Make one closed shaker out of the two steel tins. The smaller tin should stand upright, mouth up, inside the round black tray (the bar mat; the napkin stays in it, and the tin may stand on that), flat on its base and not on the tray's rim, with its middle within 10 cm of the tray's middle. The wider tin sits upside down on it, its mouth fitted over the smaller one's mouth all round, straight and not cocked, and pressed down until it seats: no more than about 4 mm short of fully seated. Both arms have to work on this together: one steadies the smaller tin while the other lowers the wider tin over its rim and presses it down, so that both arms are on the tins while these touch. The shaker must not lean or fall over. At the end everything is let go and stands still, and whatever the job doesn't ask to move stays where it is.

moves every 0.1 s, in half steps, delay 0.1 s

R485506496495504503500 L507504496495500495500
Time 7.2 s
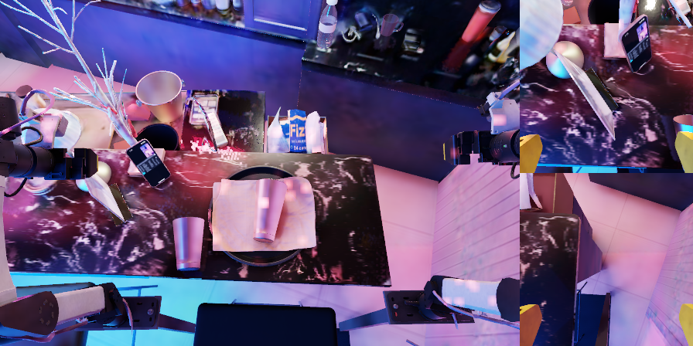C561 R611644341498589546600500503095 L390644336498588547600501501094

R467512491490506505500 L513510491490500491500
R442522485486508506500 L532524482485500487500
R427532477484510506500 L549534473482498484500
R421538471484512506500 L564544464480498484500
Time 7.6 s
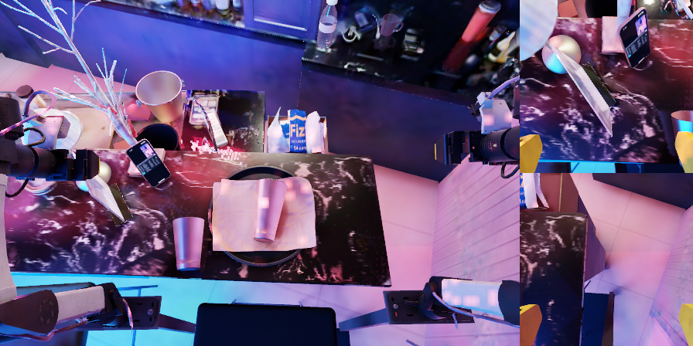C561 R604645341497590544600502504095 L392646335500590543600499501094

R449526473489514503500 L549536466483496487500
R453520474494518500500 L545532465488494490500
R447518474496518499500 L548532464490492493500
R429526473496514499500 L557542460490494493500
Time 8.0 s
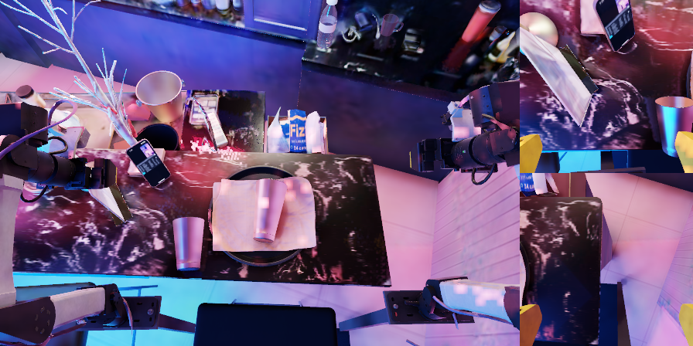C561 R593650338496592538600504502095 L400653330506594535600494501094

R451518482498514501500 L539528474493492496500
R456518487500518500500 L536528477495490496500
R449520488501516498500 L540532478494490498500
R430526482501514498500 L552544469492492498500
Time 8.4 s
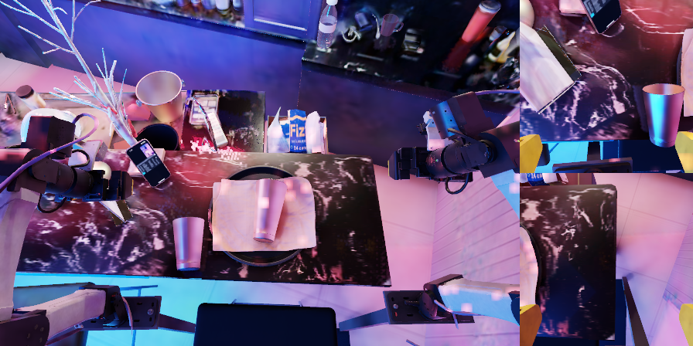C561 R582654335497593536600504499095 L408658325508595530600491501094

R449522488501512498500 L535530479494492498500
R454524493501516498500 L533530480496488499500
R448528493501516498500 L537534479498488499500
R431534488499514496500 L550546471496490501500
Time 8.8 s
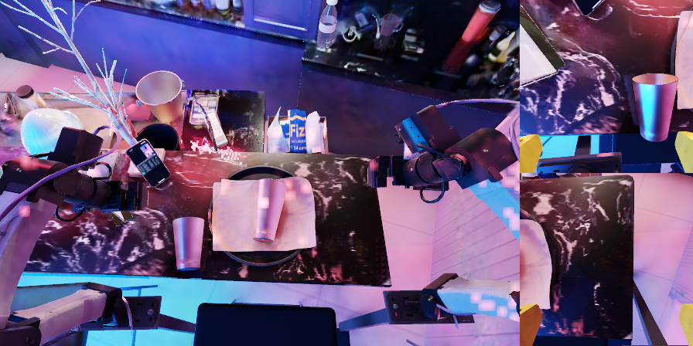C561 R571657332497593536600504498095 L416664321508596525600491501094

R448528491499512496500 L535532479496490501500
R452526493501514496500 L532530484498488501500
R450526492503516497500 L536536483498488501500
R433532487503512497500 L545548473495490503500
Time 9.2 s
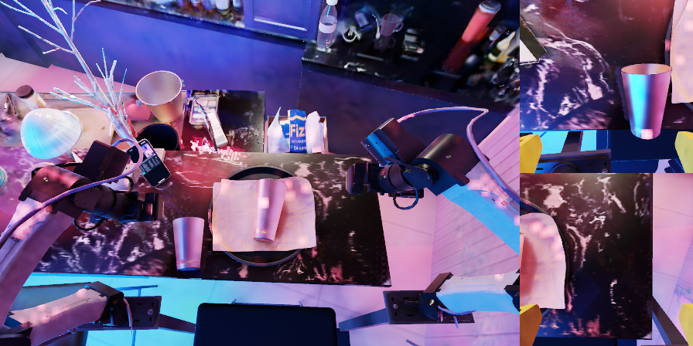C561 R561661330498593535600504496095 L423670316508597522600492502094

R450528492501510496500 L533536480496490501500
R452528494504512495500 L532534484498488501500
R448526493505514495500 L534540485497488503500
R431530486505510495500 L545554475494490507500
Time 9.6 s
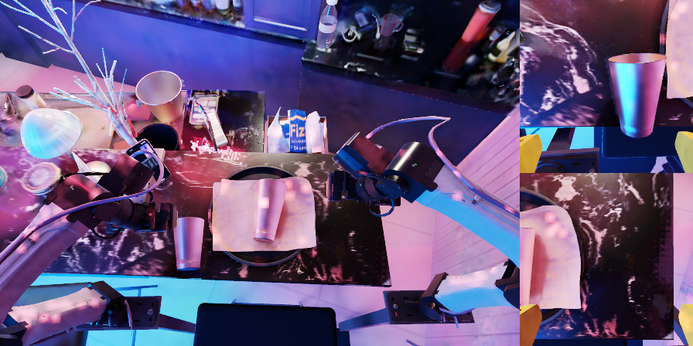C561 R550666327499594535600503494095 L430676312507598519600492503094

R448522493505510497500 L532544484496490505500
R447514497507512498500 L529544487496488505500
R442510500508512500500 L531548488498488506500
R425518493509510498500 L537560481495490509500
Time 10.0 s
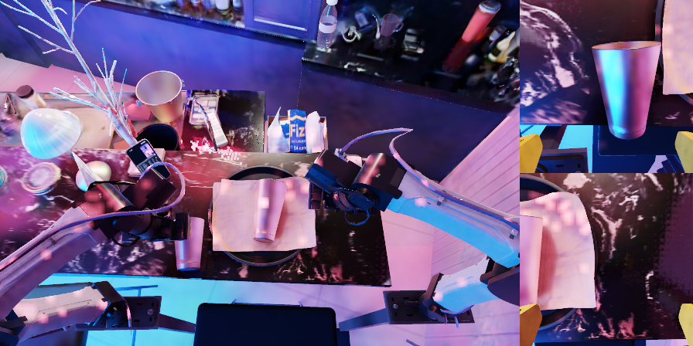C561 R540672325501594535600502492095 L436683309505598516600494504094

R445518495507508498500 L527550485495490509500
R447520495507508498500 L514540496498488508500
R444516499511510499500 L508534500500488506500
R429520494511508497500 L505538497499492510500
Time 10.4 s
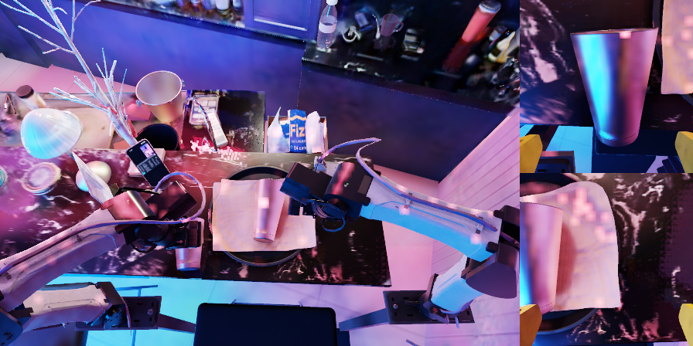C561 R530676323501593536599502490095 L442691307502599514600497506094

R447518495509506496500 L501532496499494510500
R449522498509508496500 L496520499500496508500
R446522499511508497500 L492510500500496506500
R430526497513508498500 L490508497500496506500
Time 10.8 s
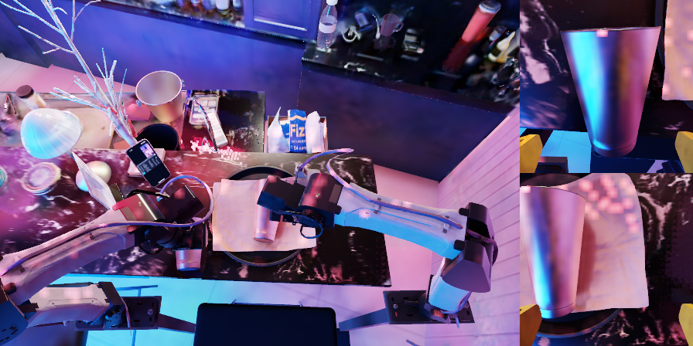C561 R519681321501592538599503489095 L443694307500599513600499508094

R450524494509506496500 L488508497500498506500
R455528497511506497500 L489508495498498506500
R460522503513506498500 L491506495498498506500
R453522505515506500500 L493504496
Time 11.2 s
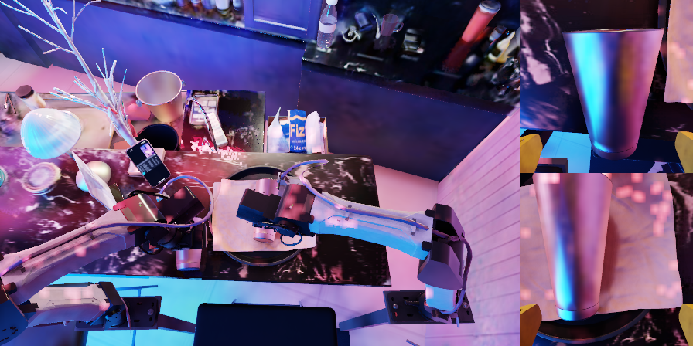C561 R509686320501591540599504488095 L443695307499599514600500509094

R456524502513504499500 L495502496
R466520503511504497500
R480510505509504496500
R485508508511504497500
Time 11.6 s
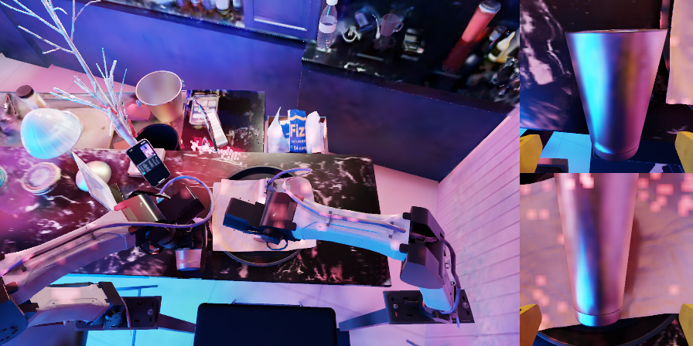C561 R502690319500590543599506487095 L443695307498599514600500509094

R491510508511504497500
R491514508513504498500
R490518507511502497500
R492520506511502497500
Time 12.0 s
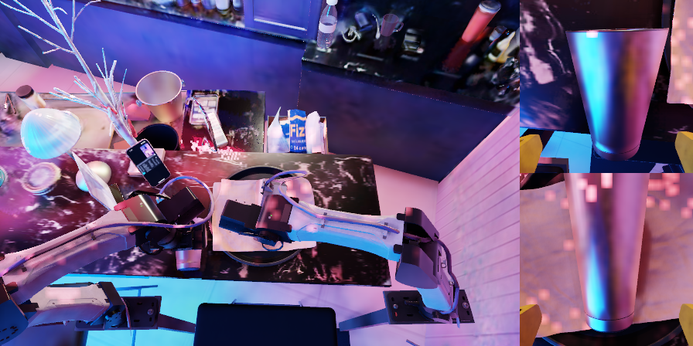C561 R499691320498589546599509486095 L442695307498599514600501509094

R496524507510502495500
R501524504510502493500
R505522504509502492500
R508520500507502491500
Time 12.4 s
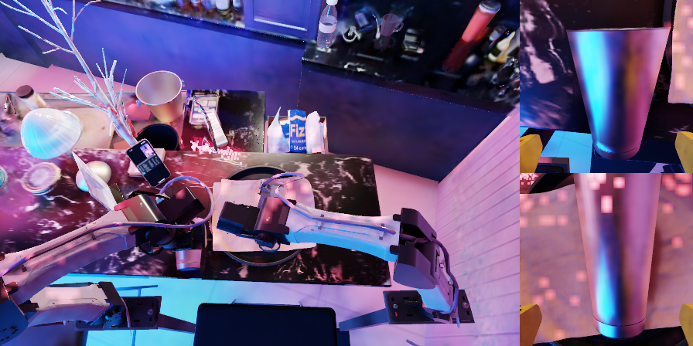C561 R497692321497587549598512486095 L442695306498599514600501509094

R510516501505502489500
R510514501505502489500
R510514501505500489500
R510512501505500491500
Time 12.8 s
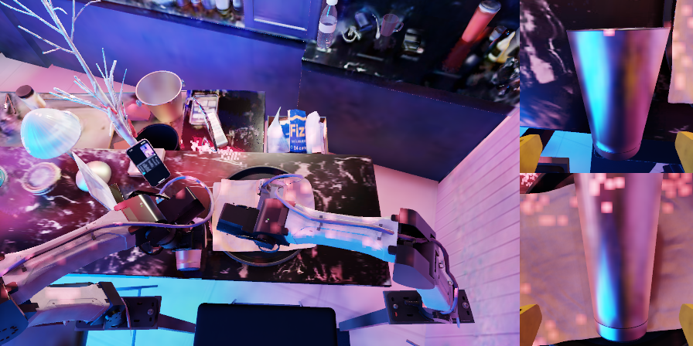C561 R497693321497587549598512485095 L442695306498599514600501509094

R508508500504500493500
R508506500502500494500
R508506500
R509506498
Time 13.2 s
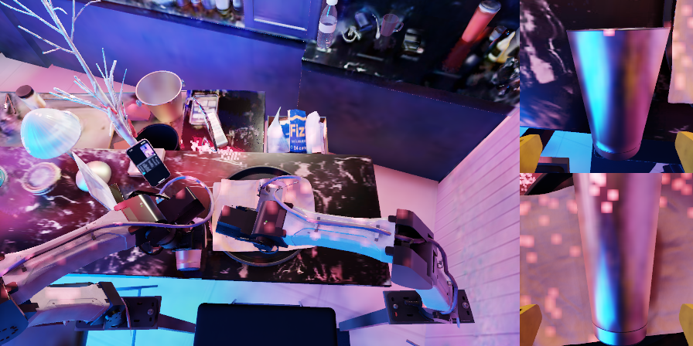C561 R497694321498586551598510486095 L442695306498599514600501509094

R507502498
R505502497
hold
hold
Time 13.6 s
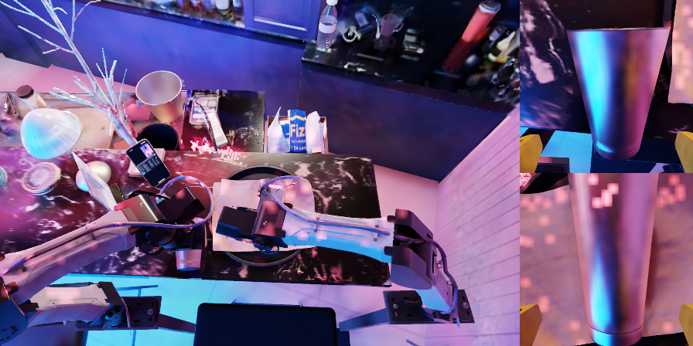C561 R498694321500586551599509486095 L442695306498599514600501509094

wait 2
R504512507 L507512506
R508524517 L513522512
R507540533 L515542519
R497544545 L517552528
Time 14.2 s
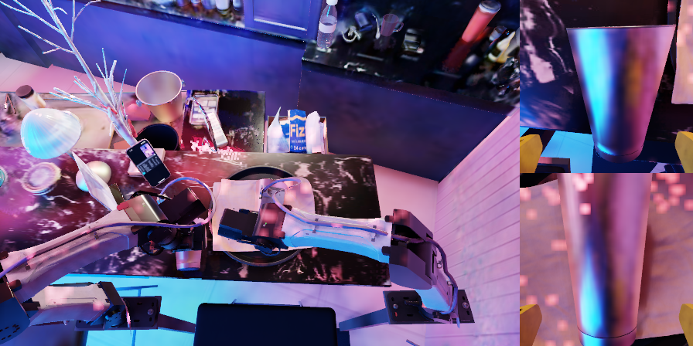C561 R500698321502586550599506486095 L442697306496599513600503509094

R491530545500500506500 L514540525
R487532544500498506500 L513532527504502495500
R486532535500496506500 L510528530504500493500
R486532534498496506500 L506530529
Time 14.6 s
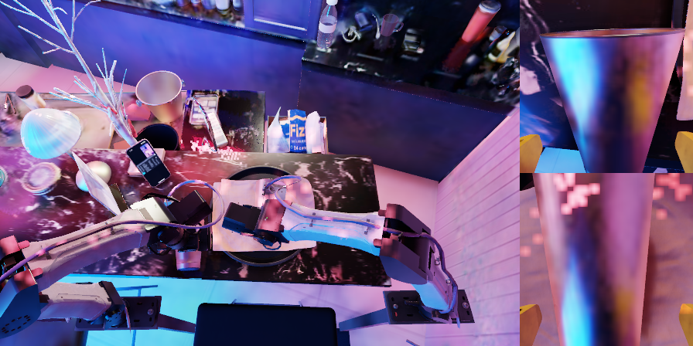C561 R501703326503586551599506484095 L444704308496599512600503509094

R489528532498496506500 L505530524
R488520526498498506500 L509520519
R490516522498496506500 L510516517
R489514518498496506500 L508514517
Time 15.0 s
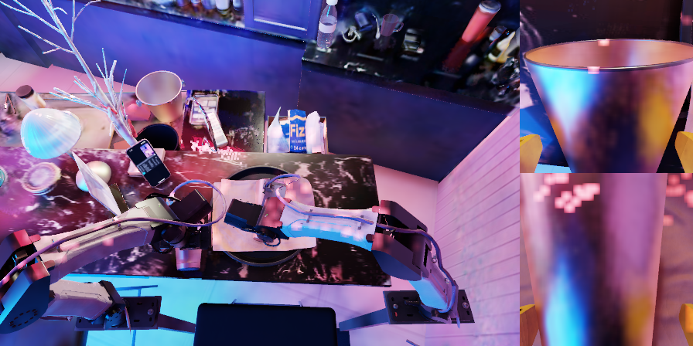C561 R501708330503586551599506484095 L444708310496599513600503509094

R491518518496496505500 L504516516
R492518521496498505500 L502516515
R492520521 L502516515
R491518518496498505500 L502516513
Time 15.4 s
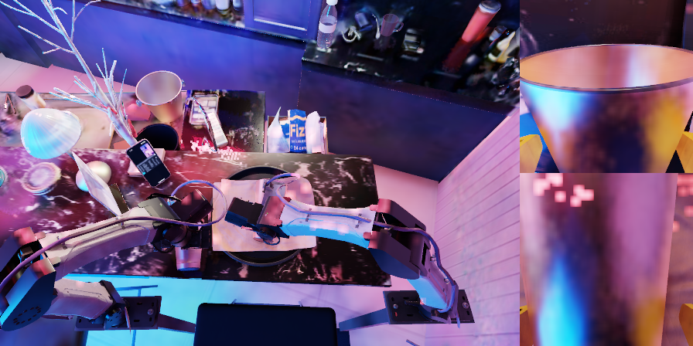C561 R501709332502586552599507484095 L444710311496599513600503509094

R492514512497496503500 L503512511
R491508508497496503500 L504508509
R492506506496496505500 L504504509
R491504508496496505500 L504504509
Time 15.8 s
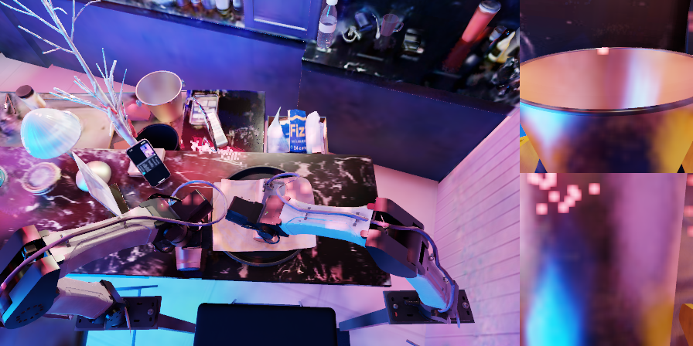C561 R501711333503586552599506484095 L444711312497599513600502509094

R492504506496498505500 L502504507
R492500506 L502502507
R495500505 L503500503
R495500503
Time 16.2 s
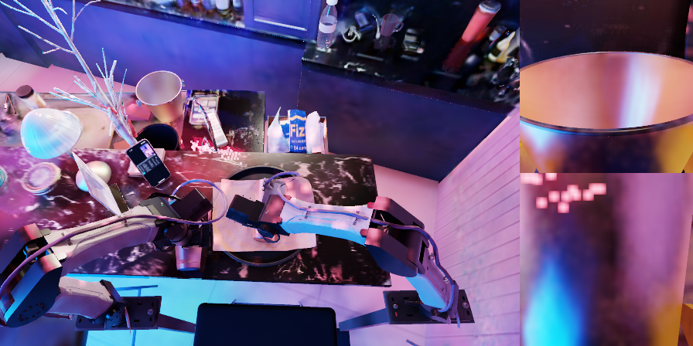C561 R500712333501586551599508485095 L444712313497599513600501509094

R496498501
hold
hold
hold
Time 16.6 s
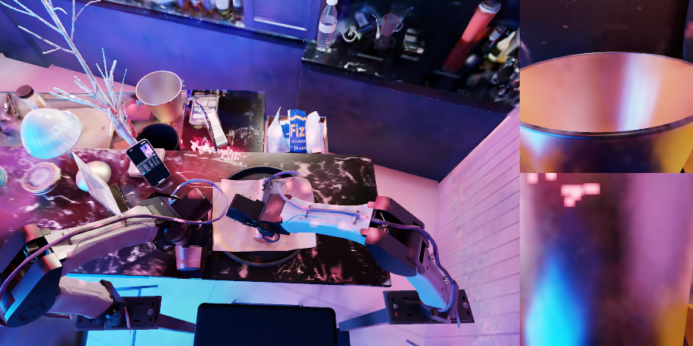C561 R500712333500587550599508485095 L444712313498599513600501509094

R498498501500500500460 L499498502500500500460
R498498501500500500460 L499498502500500500460
R498498501500500500460 L499498502500500500460
R500496500500500500460 L499498502500500500460
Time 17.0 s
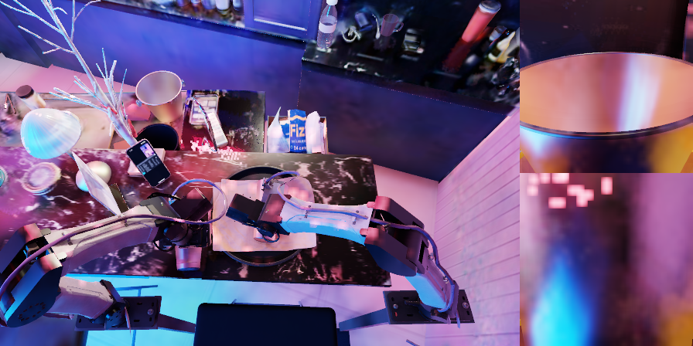C561 R500712334500587550599508485078 L444712313498599513600501509078

R500498500500500500460 L501498502500500500460
R500492500 L501492502
R500484500 L501486502
R498470501 L503470503
R498454501 L503456503
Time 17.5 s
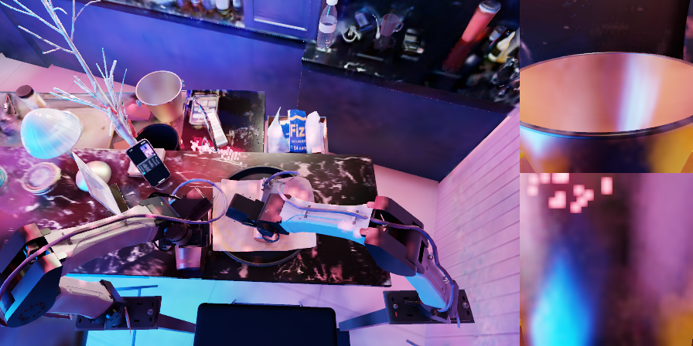C561 R500712333500587549599508485078 L444712313498599512600501509078

R497436503500502508490 L505452504509506498490
R499426502498504516490 L503458503516510496490
R503406503493506525490 L508456502527518493490
R505378504492508535490 L510454507536524492490
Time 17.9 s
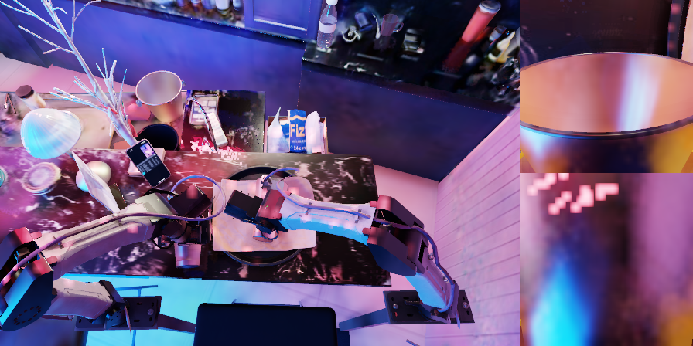C561 R500709333500588547599508485078 L444707314499599515600499507078

R501384504497508532490 L509468505528520496490
R499378504496510536490 L519466514535520495490
R500384500493510538490 L529464521539522495490
R507380498488512540490 L545456525548526493490
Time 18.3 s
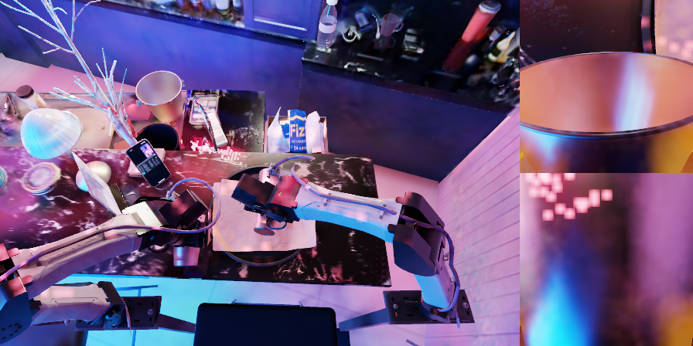C561 R501697334491590543597518481078 L446702314504596527600497496078

R512368501488512542490 L555450534553526490490
R514360502487512546490 L565446542556524487490
R513360499489512547490 L572446546558524487490
R516370496487512546490 L581442550560520486490
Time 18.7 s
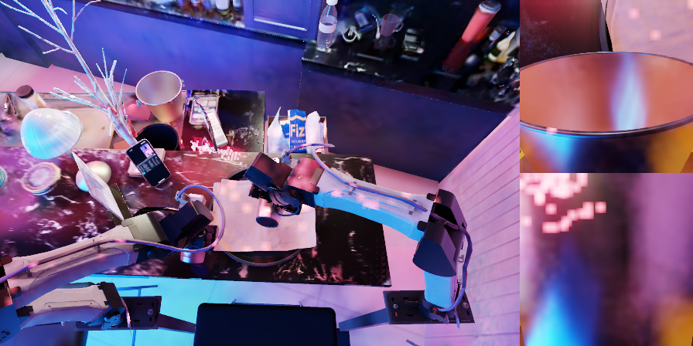C561 R504684335480591536592530474078 L453698316512589544598496481078

R518376497485512544490 L588438554563520485490
R512404495488508536490 L568450545548512485490
R512406495488508534490 L568454545548508487490
R514406494488508536490 L577452545548508485490
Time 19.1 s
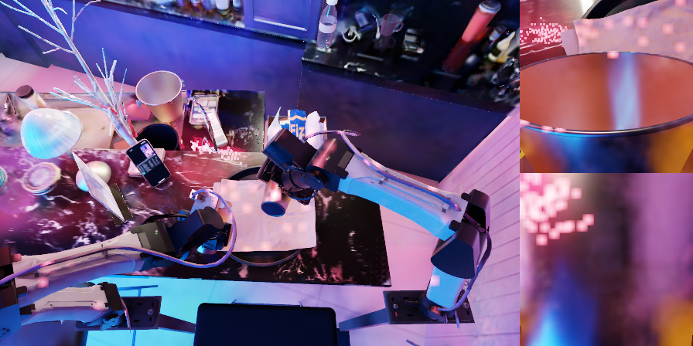C561 R507673337469590530585540466078 L464694321521577560595498469078

R512410493491508533490 L572456539544508485490
R516402496492510535490 L580450542547506482490
R518398497491510537490 L585442545552506479490
R514406494492508535490 L580444540547504480490
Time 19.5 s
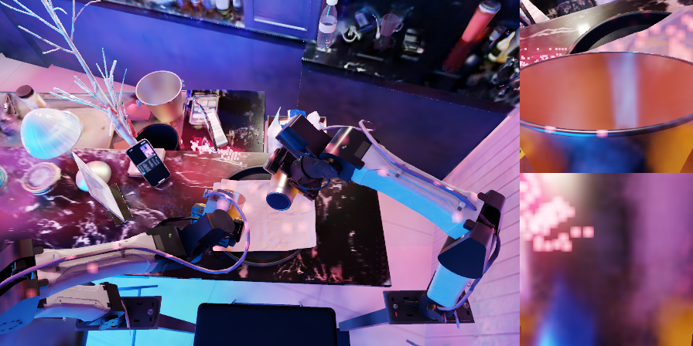C561 R510667337463590524579544459078 L473693326526566570593502464078

R518406495490508535490 L586440541548504478490
R518406495490508537490 L592432543551502475490
R514412494490506535490 L585432539547500474490
R519414493488508536490 L595424540552500469490
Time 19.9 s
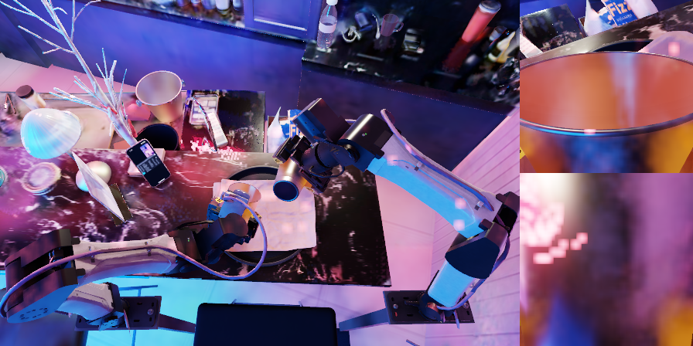C561 R514661339456587520572548451078 L483694331530554579591508460078

R519412493486508535490 L600416543556498464490
R513422489489506532490 L583416536547498466490
R513422491486506534490 L580418531548496464490
R514424487484506535490 L577416530551494460490
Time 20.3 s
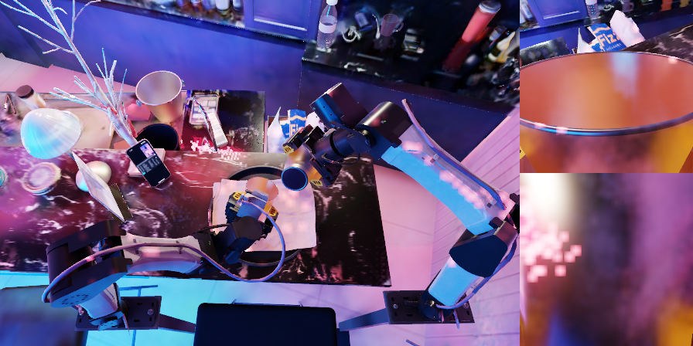C561 R518656341449585515565549442078 L494694336534539586590512459078

R515424490479506536490 L579428529554490457490
R515424492477506537490 L569440522554490455490
R510428488475506537490 L544436513548488456490
R504440487471504535490 L527428506542488456490
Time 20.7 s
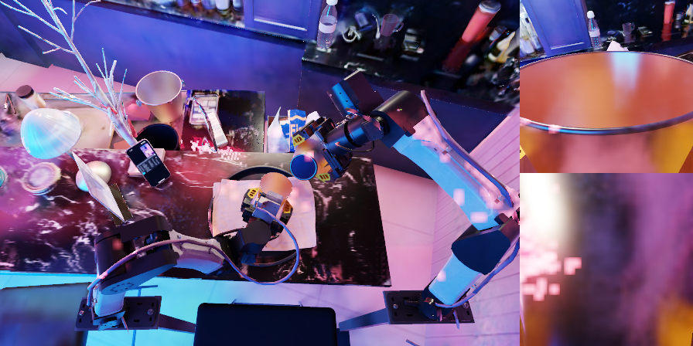C561 R522652342441581508556548433078 L504696341534519592592514463078

R496454484468502532490 L515434500530492461490
R491464487466500530490 L512452495523494465490
R482474489465500527490 L509472492515496471490
R481480488463498527490 L511486491512498474490
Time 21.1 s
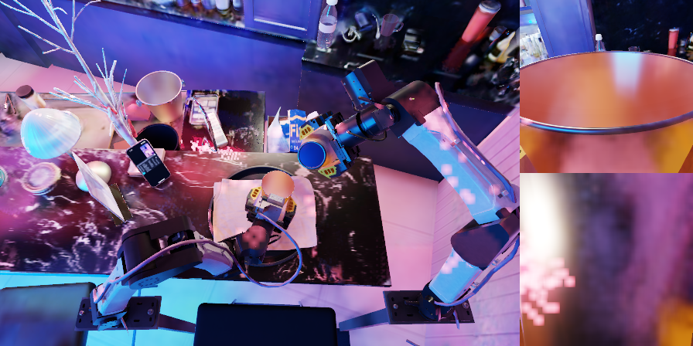C561 R524649343434575499549543424078 L505695342532506595594510468078

R477482487461498526490 L511488491509500477490
R475480487461498526490 L511490491508502479490
R470482487461496526490 L512496489507502483490
R469482485461496526490 L512500489506502487490
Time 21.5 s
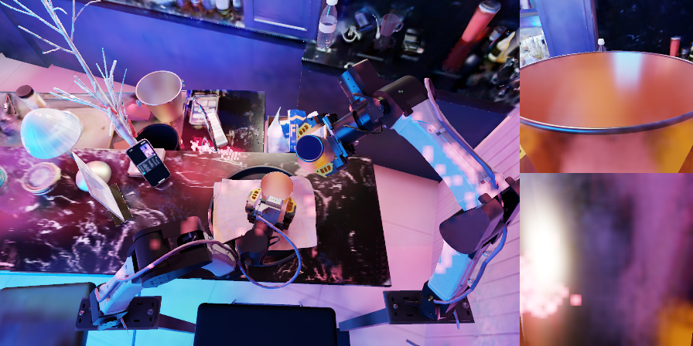C561 R522652344429569487546531416078 L505697342531501595595506469078

R465484486461494526490 L510504488505502491490
R461486485459494526490 L510508488502504494490
R454488485459494526490 L510506486
R453488482460492524490 L510506486
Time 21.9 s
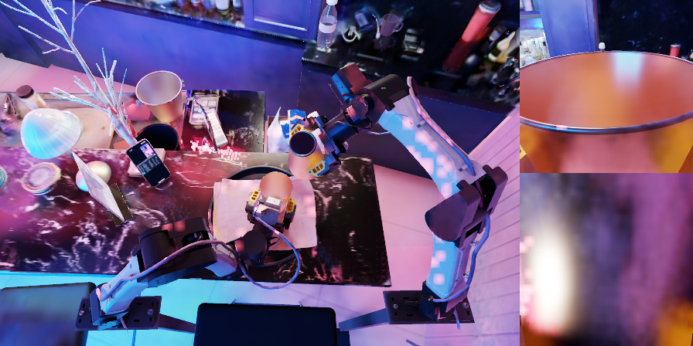C561 R517655345426562475545518413078 L505697343530498595595502470078

R462480479469494520490 L510506488
R464476479472494519490 L510506488
R468472474474494519490 L510506488
R465470476476492520490 L510506488
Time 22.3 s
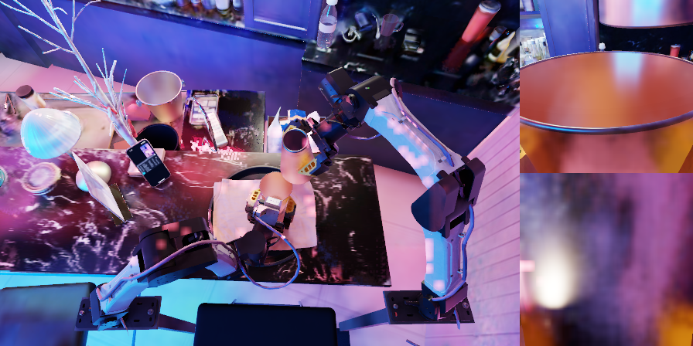C561 R513659346423555467545509411078 L505697343530498595595502470078

R468476474476492518490 L507506490
R470476475479494517490 L507506491
R472474473481494515490 L504506495
R472472475481494515490 L501506498
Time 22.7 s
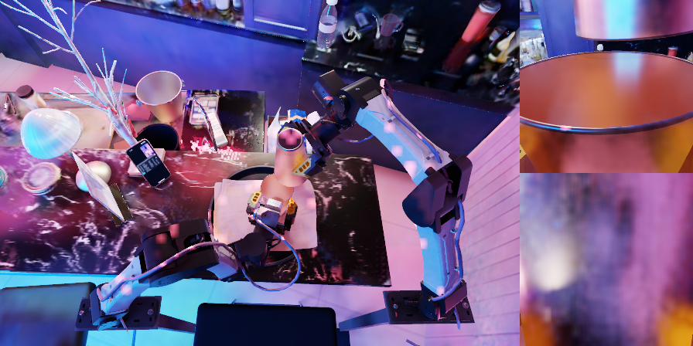C561 R510661346423551462546504411078 L506697341531497595595501469078

R471474477481494515490 L501506498
R477474479484494514490 L501506498
R484470477485496515490 L500504500
R486464475488496513490 L500504500
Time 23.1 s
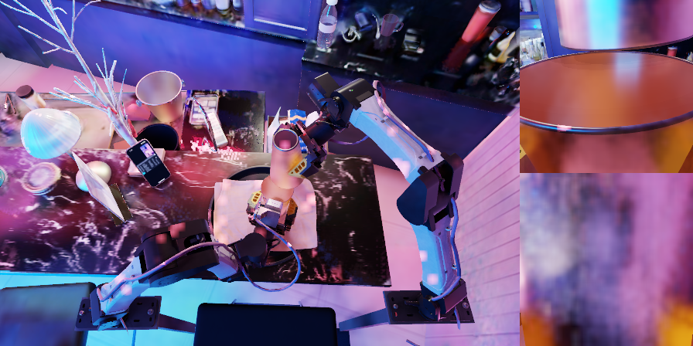C561 R508662346423549459547501412078 L506697341531497595595501469078

R488462476490496514490 L500504500
R488464476490496514490 L500504500
R488464476490496514490 L501504498
R490466478490496512490 L500504500
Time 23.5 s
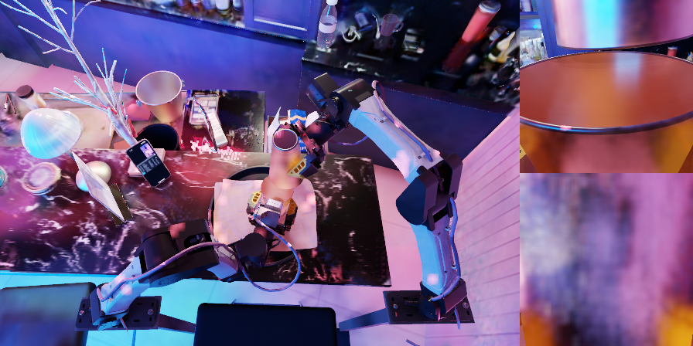C561 R507662345422547458547500412078 L506697341531497595595501469078

R494472484493498509490 L500504500
R499476489496500507490 L500504500
R501482496 L500504500
R502486499 L500504500
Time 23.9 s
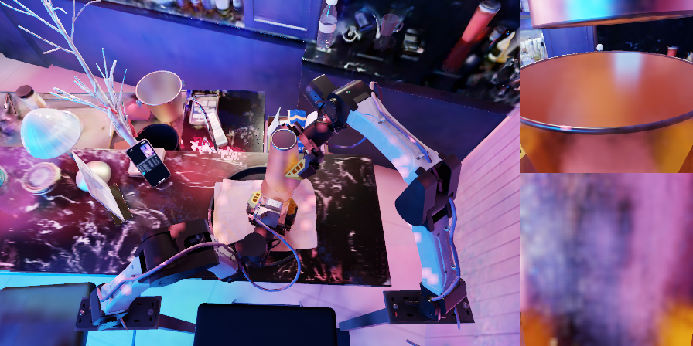C561 R506659343421542455548498413078 L506697341531497595595501469078

R504490499 L500504500
R504492499 L500504500
R504496501 L500504500
hold
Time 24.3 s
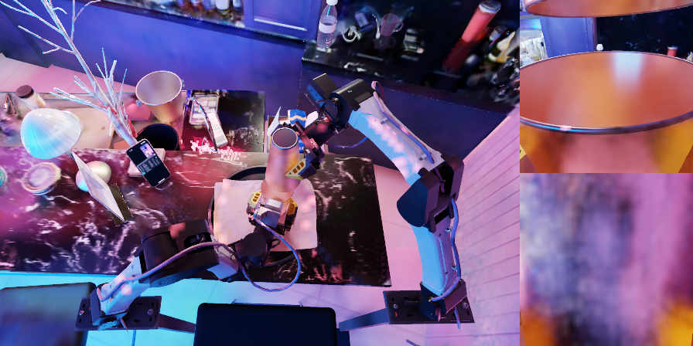C561 R506657343420541455548499413078 L506697341531497595595501469078

R501506504
R501506502
R499506502
R499504502
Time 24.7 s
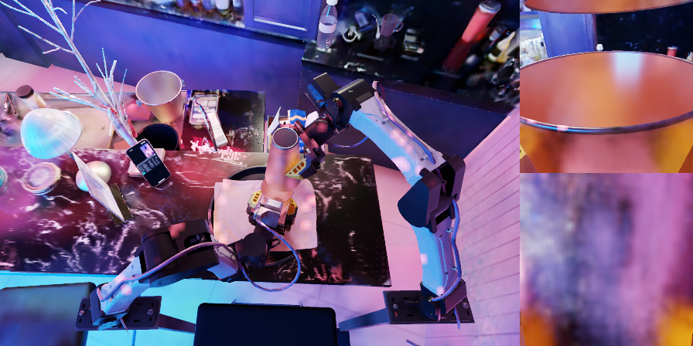C561 R506657343420541456548499413078 L506697341531497595595501469078

hold
R501504502
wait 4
R491508493
R481514486502500501490 L499504498502500501490
R484512489 L499504498
R484504485506500502490
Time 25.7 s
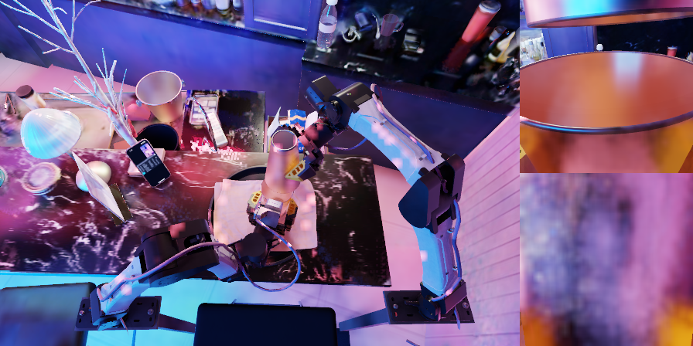C561 R505660342421541455548497412078 L506697341531497595595501469078

R488496484509500505490 L499502498502500499490
R493494488507500504490
R493496490508500502490
R490500491508500502490
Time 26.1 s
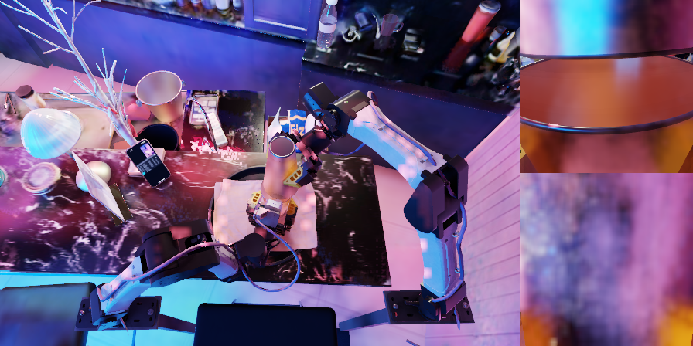C561 R504662340420541455548498412078 L506697341531497595595500469078

R493506488508500502490
R494502486508500502490
R491494487509500505490
R491488489509500505490
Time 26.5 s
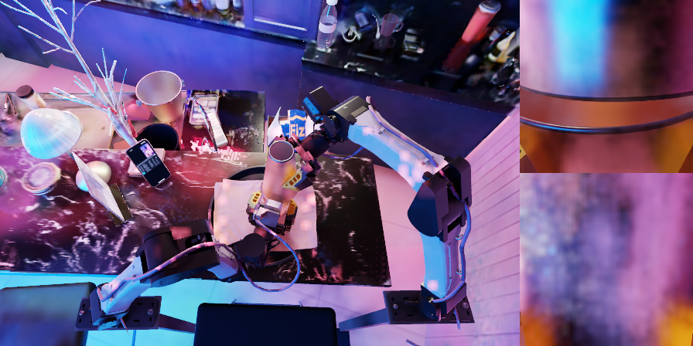C561 R504664338420540455548498412078 L506697341531496595595500469078

R491488489508500502490
R491490493506500502490
R495494496
R497496497
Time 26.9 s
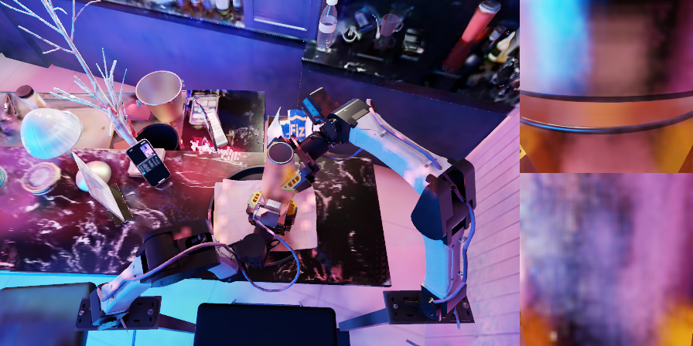C561 R503663337420540456548500412078 L506697341531496595595500469078

R497496497
R497494497
R497494497
R499496498
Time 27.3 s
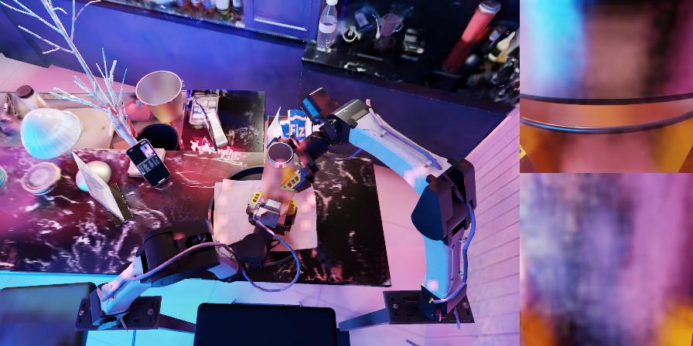C561 R503662337420540456548500412078 L506697341531496595595500469078

hold
hold
R501504502
R499504502
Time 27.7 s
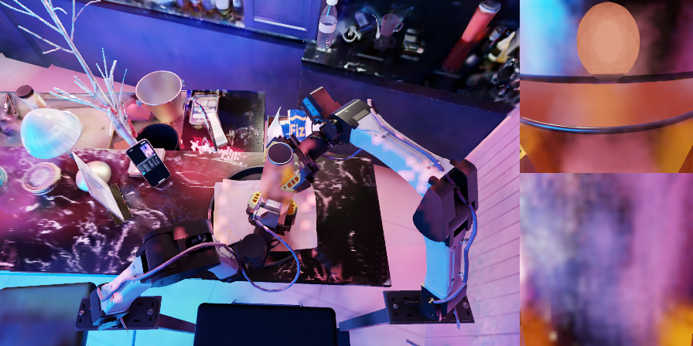C561 R503662336419540456548502412078 L506697341531496595595500469078

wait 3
R497502503
R497504503
R497504503
R497508503
R497510503
R497514503
R498518501
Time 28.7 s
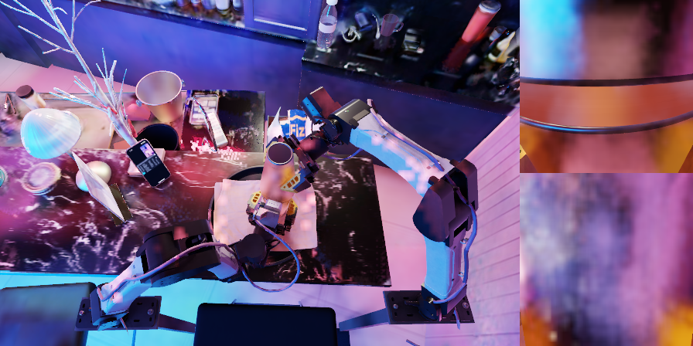C561 R502662336419541457548502412078 L506697341531496595595500469078

R499520502
R499520502
R498520501
R498524499502500499490
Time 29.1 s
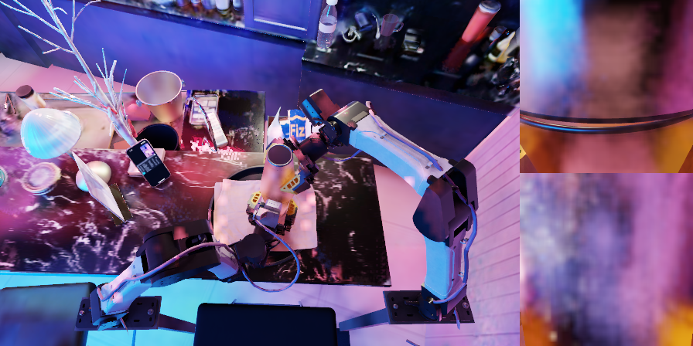C561 R502664336420541457548502412078 L506697341531496595595500469078

R498520499
R498520499
R498516499505500497490
R498514499 L498504499
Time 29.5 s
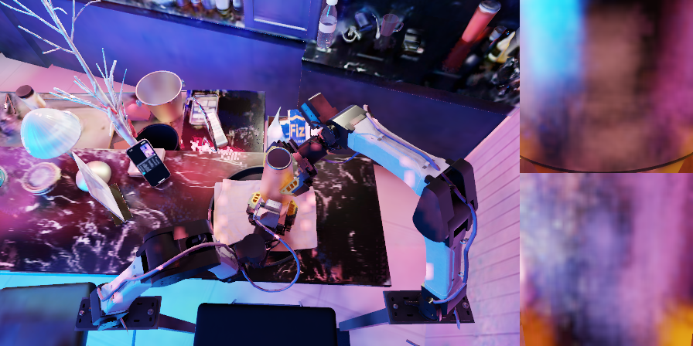C561 R502667336420541457548502412078 L506697341532496595595500468078

R500516500
R500520500
R499524502
R499528502 L498504501
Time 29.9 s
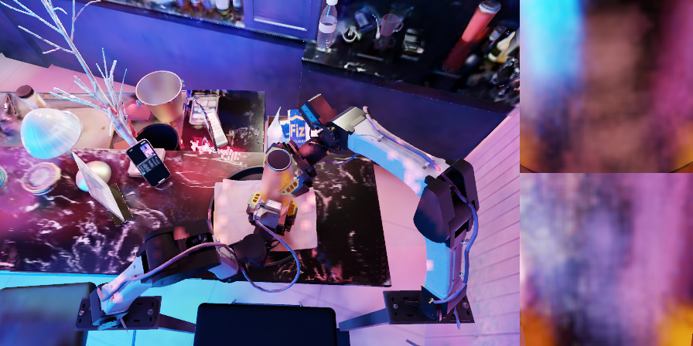C561 R502667336420541457548503412078 L506697341532496595595500468078

R499534502
R499538502
R500500500500500500490
hold
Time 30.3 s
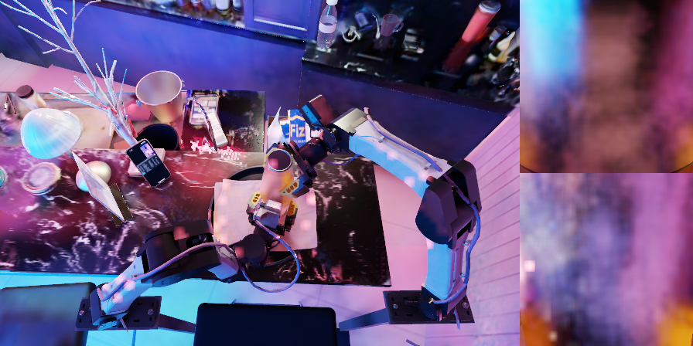C561 R502667336419541458548504412078 L506697341532496595595500468078

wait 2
R500506500 L498504501500496500490
R499508502 L496504501500492500490
R499510502496500499490 L496502501500490500490
R499512504 L495502503498488499490
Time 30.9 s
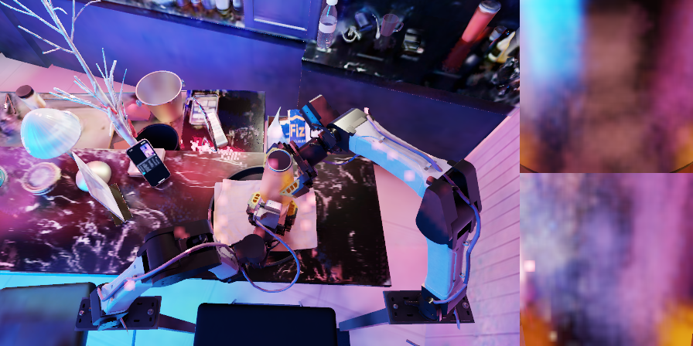C561 R502667336419541458548504412078 L506697341532495595595500468078

R499514504494500498490 L495504503498486501490
R498514506492500498490 L493504502498484501490
R498514506490500497490 L491504504498484501490
R498514508488500497490 L491504504498484501490
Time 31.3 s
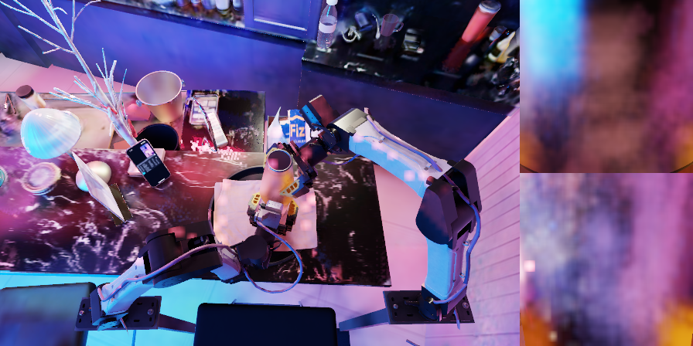C561 R502667336419541458548503412078 L506697341528495596596500472078

R498514508490500499490 L488504505498482501490
R500514508490500499490 L490504505498482501490
R500512506492500500490 L488504505499482502490
R498512506492500500490 L488504505499482502490
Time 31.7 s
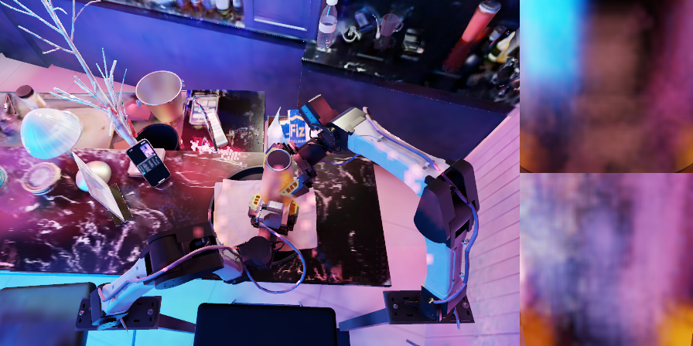C561 R502668336420541457548502412078 L506697341523495597597500477078

R497510503494500500490 L486504504499482502490
R499508502 L486504504498482501490
R500508500 L486502506498482501490
R500508500 L486502506498480501490
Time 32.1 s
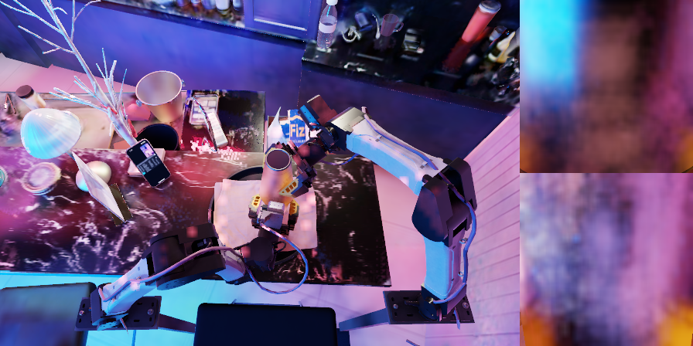C561 R502668336420540456548501412078 L506697341520495598598499480078

R498508499 L486502506498478501490
R499508502 L484502506498476501490
R500500500500500500490 L500500500500500500490
R500500500 L500500500
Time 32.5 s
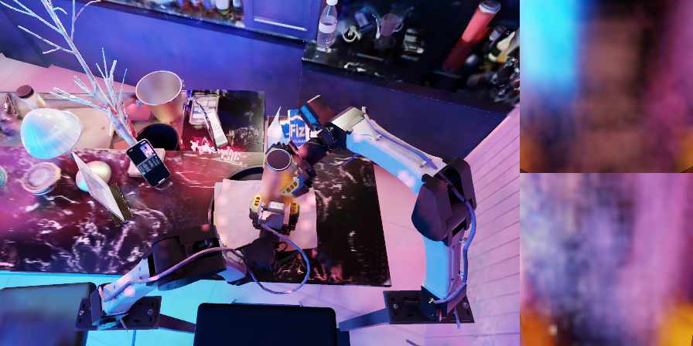C561 R502668336420539455549500413078 L506697340518495598598499482078

hold
hold
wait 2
R499500502500500500517
R499500502500500500517
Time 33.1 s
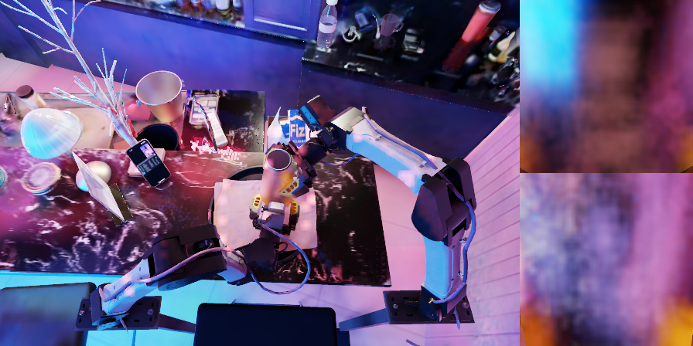C561 R502668336420539455549500413078 L506697340518495598598499482078

R500500500500500500516
L498502501
hold
hold
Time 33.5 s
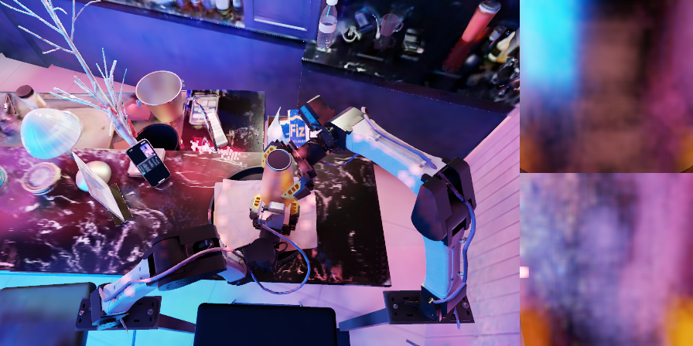C561 R502668336420538455549499413094 L506697340518495598598499482078

L498502501499498502516
L498502501499498502516
L498502501499498502515
L497480503502498492500
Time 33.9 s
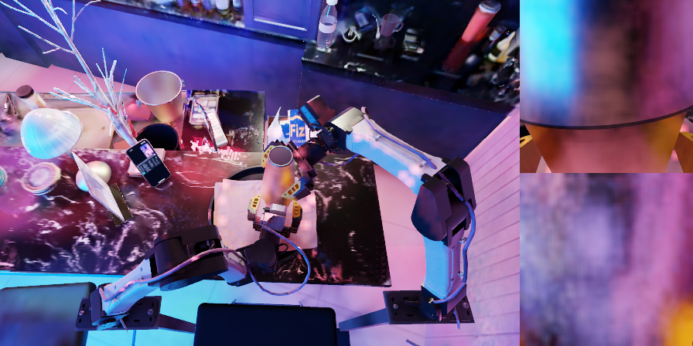C561 R502668336419538455549499413094 L506701340519498598598504481093

L498462508504496485500
L498462508504496485500
R507502504 L498462508504496485500
R514500508 L498464506504496487500
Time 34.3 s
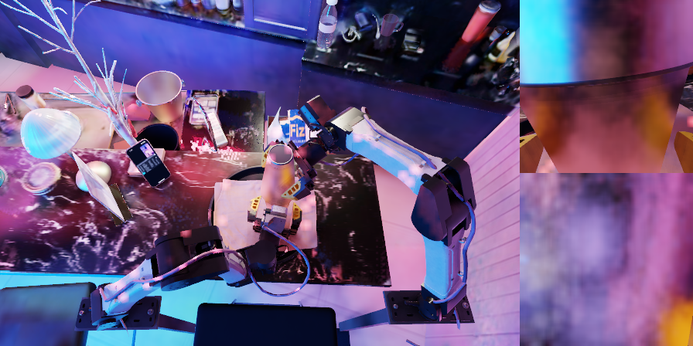C561 R502668336419538455549500413094 L506702340519499598598505481093

R523500513 L497468495503498488500
R534502520 L498472487503498490500
R548504528 L494482471502498494500
R558506529 L489494457
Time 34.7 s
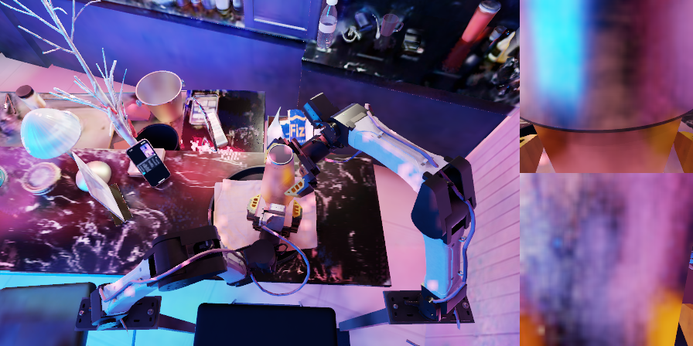C561 R505667338419539456549502413094 L506698339519496598598500481093

R561504526 L485490437491500504500
R558502517 L482480430484498506500
R541500503494496498500 L483478449484498504500
R528500496494496500500 L486482461484496504500
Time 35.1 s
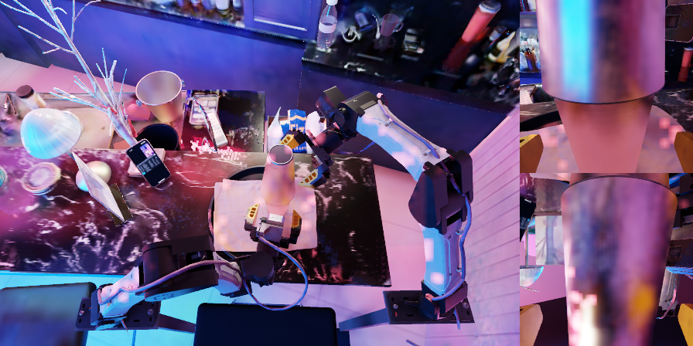C561 R513668345419540457548503412094 L505694330520498598598498480093

R521500493494498500500 L482504470484496512500
R516500494494498500500 L480514469484496518500
R516500501492500500500 L482510470487496517500
R514498502492500500500 L485512473489496516500
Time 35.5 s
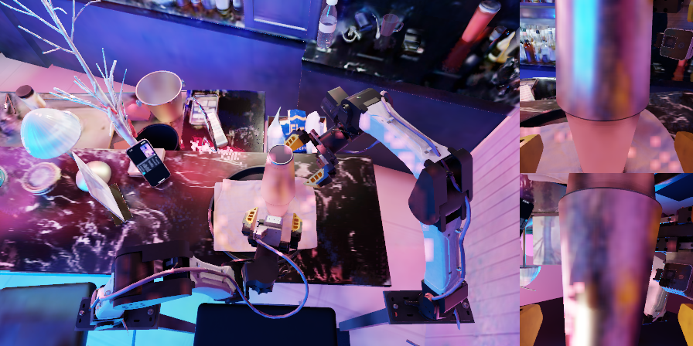C561 R516668344420540456550503413094 L505688325520504598598494480093

R511500499492500500500 L483516480489496516500
R507498496492500500500 L484516485492496514500
R505498495492500500500 L485510485492496512500
R503498497494502500500 L486504484493498510500
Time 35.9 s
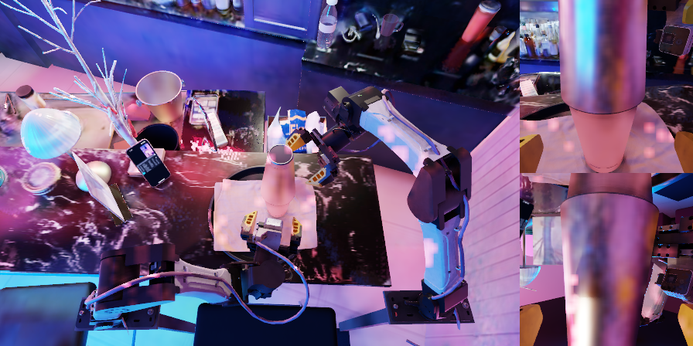C561 R517668345420540455550503413094 L504687322520509598598496481093

R503498497494502500500 L488502484495498511500
R503500497494502498500 L489500487495496509500
R503500497494502498500 L490506491497496510500
R503502497494502498500 L493508496498496508500
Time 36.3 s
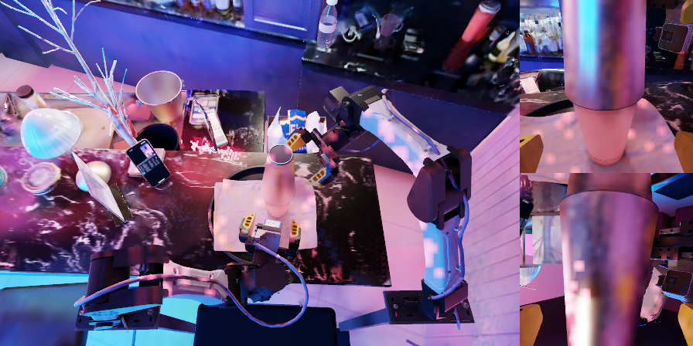C561 R517668345420540455550503413094 L503686320520512597598497480093

R503502497 L495506496500496506500
L494502498501496504500
L496500499
L497500497
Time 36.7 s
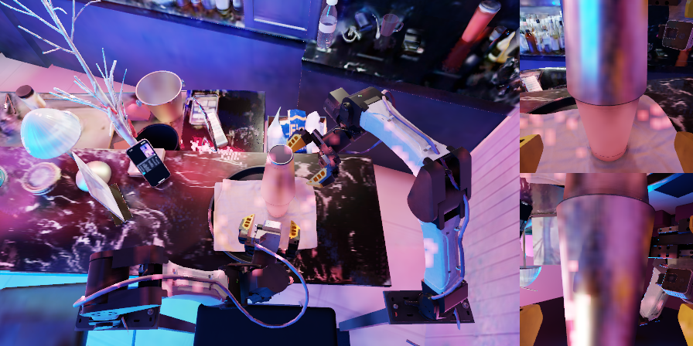C561 R518668345420539455550501413094 L503687320519512597598499481093

hold
hold
R500496500
hold
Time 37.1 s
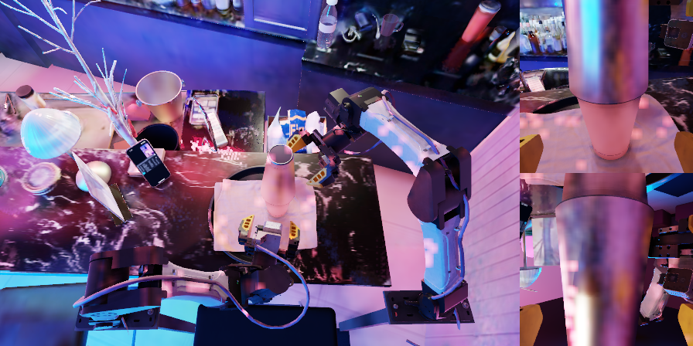C561 R518669345420539455549500413094 L502687319518512598598500482093

R500496500
R500496500
R500496500
R500496500
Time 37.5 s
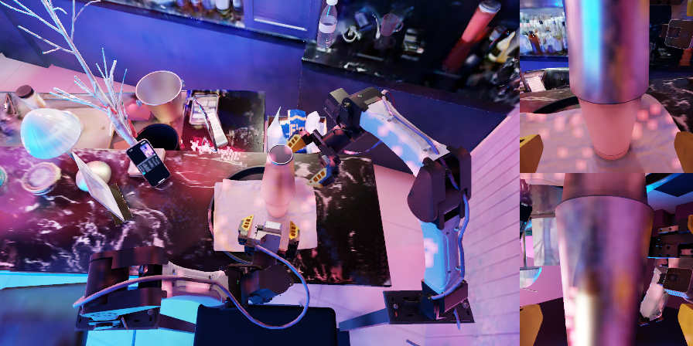C561 R518669345420539455549500413094 L502687319517512598598500482093

hold
hold
hold
hold
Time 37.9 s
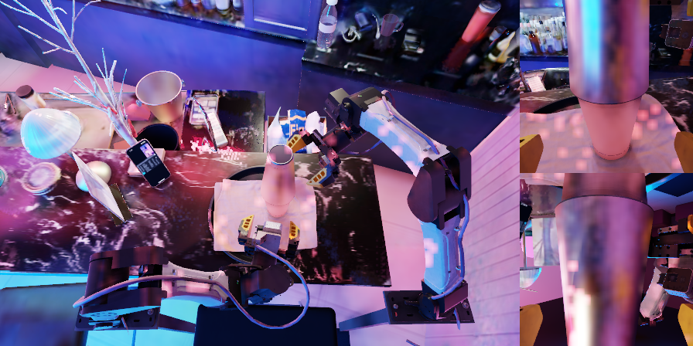C561 R518669345420539455549500413094 L502687319517512598598500482093

hold
hold
hold
hold
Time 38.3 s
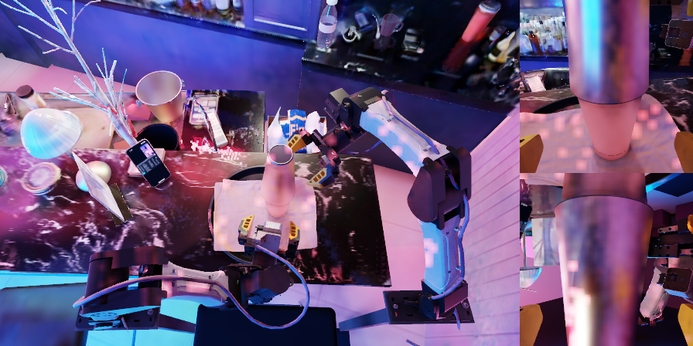C561 R518669345420539455549500413094 L502687319517512598598500482093

hold
hold
hold
hold
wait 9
done
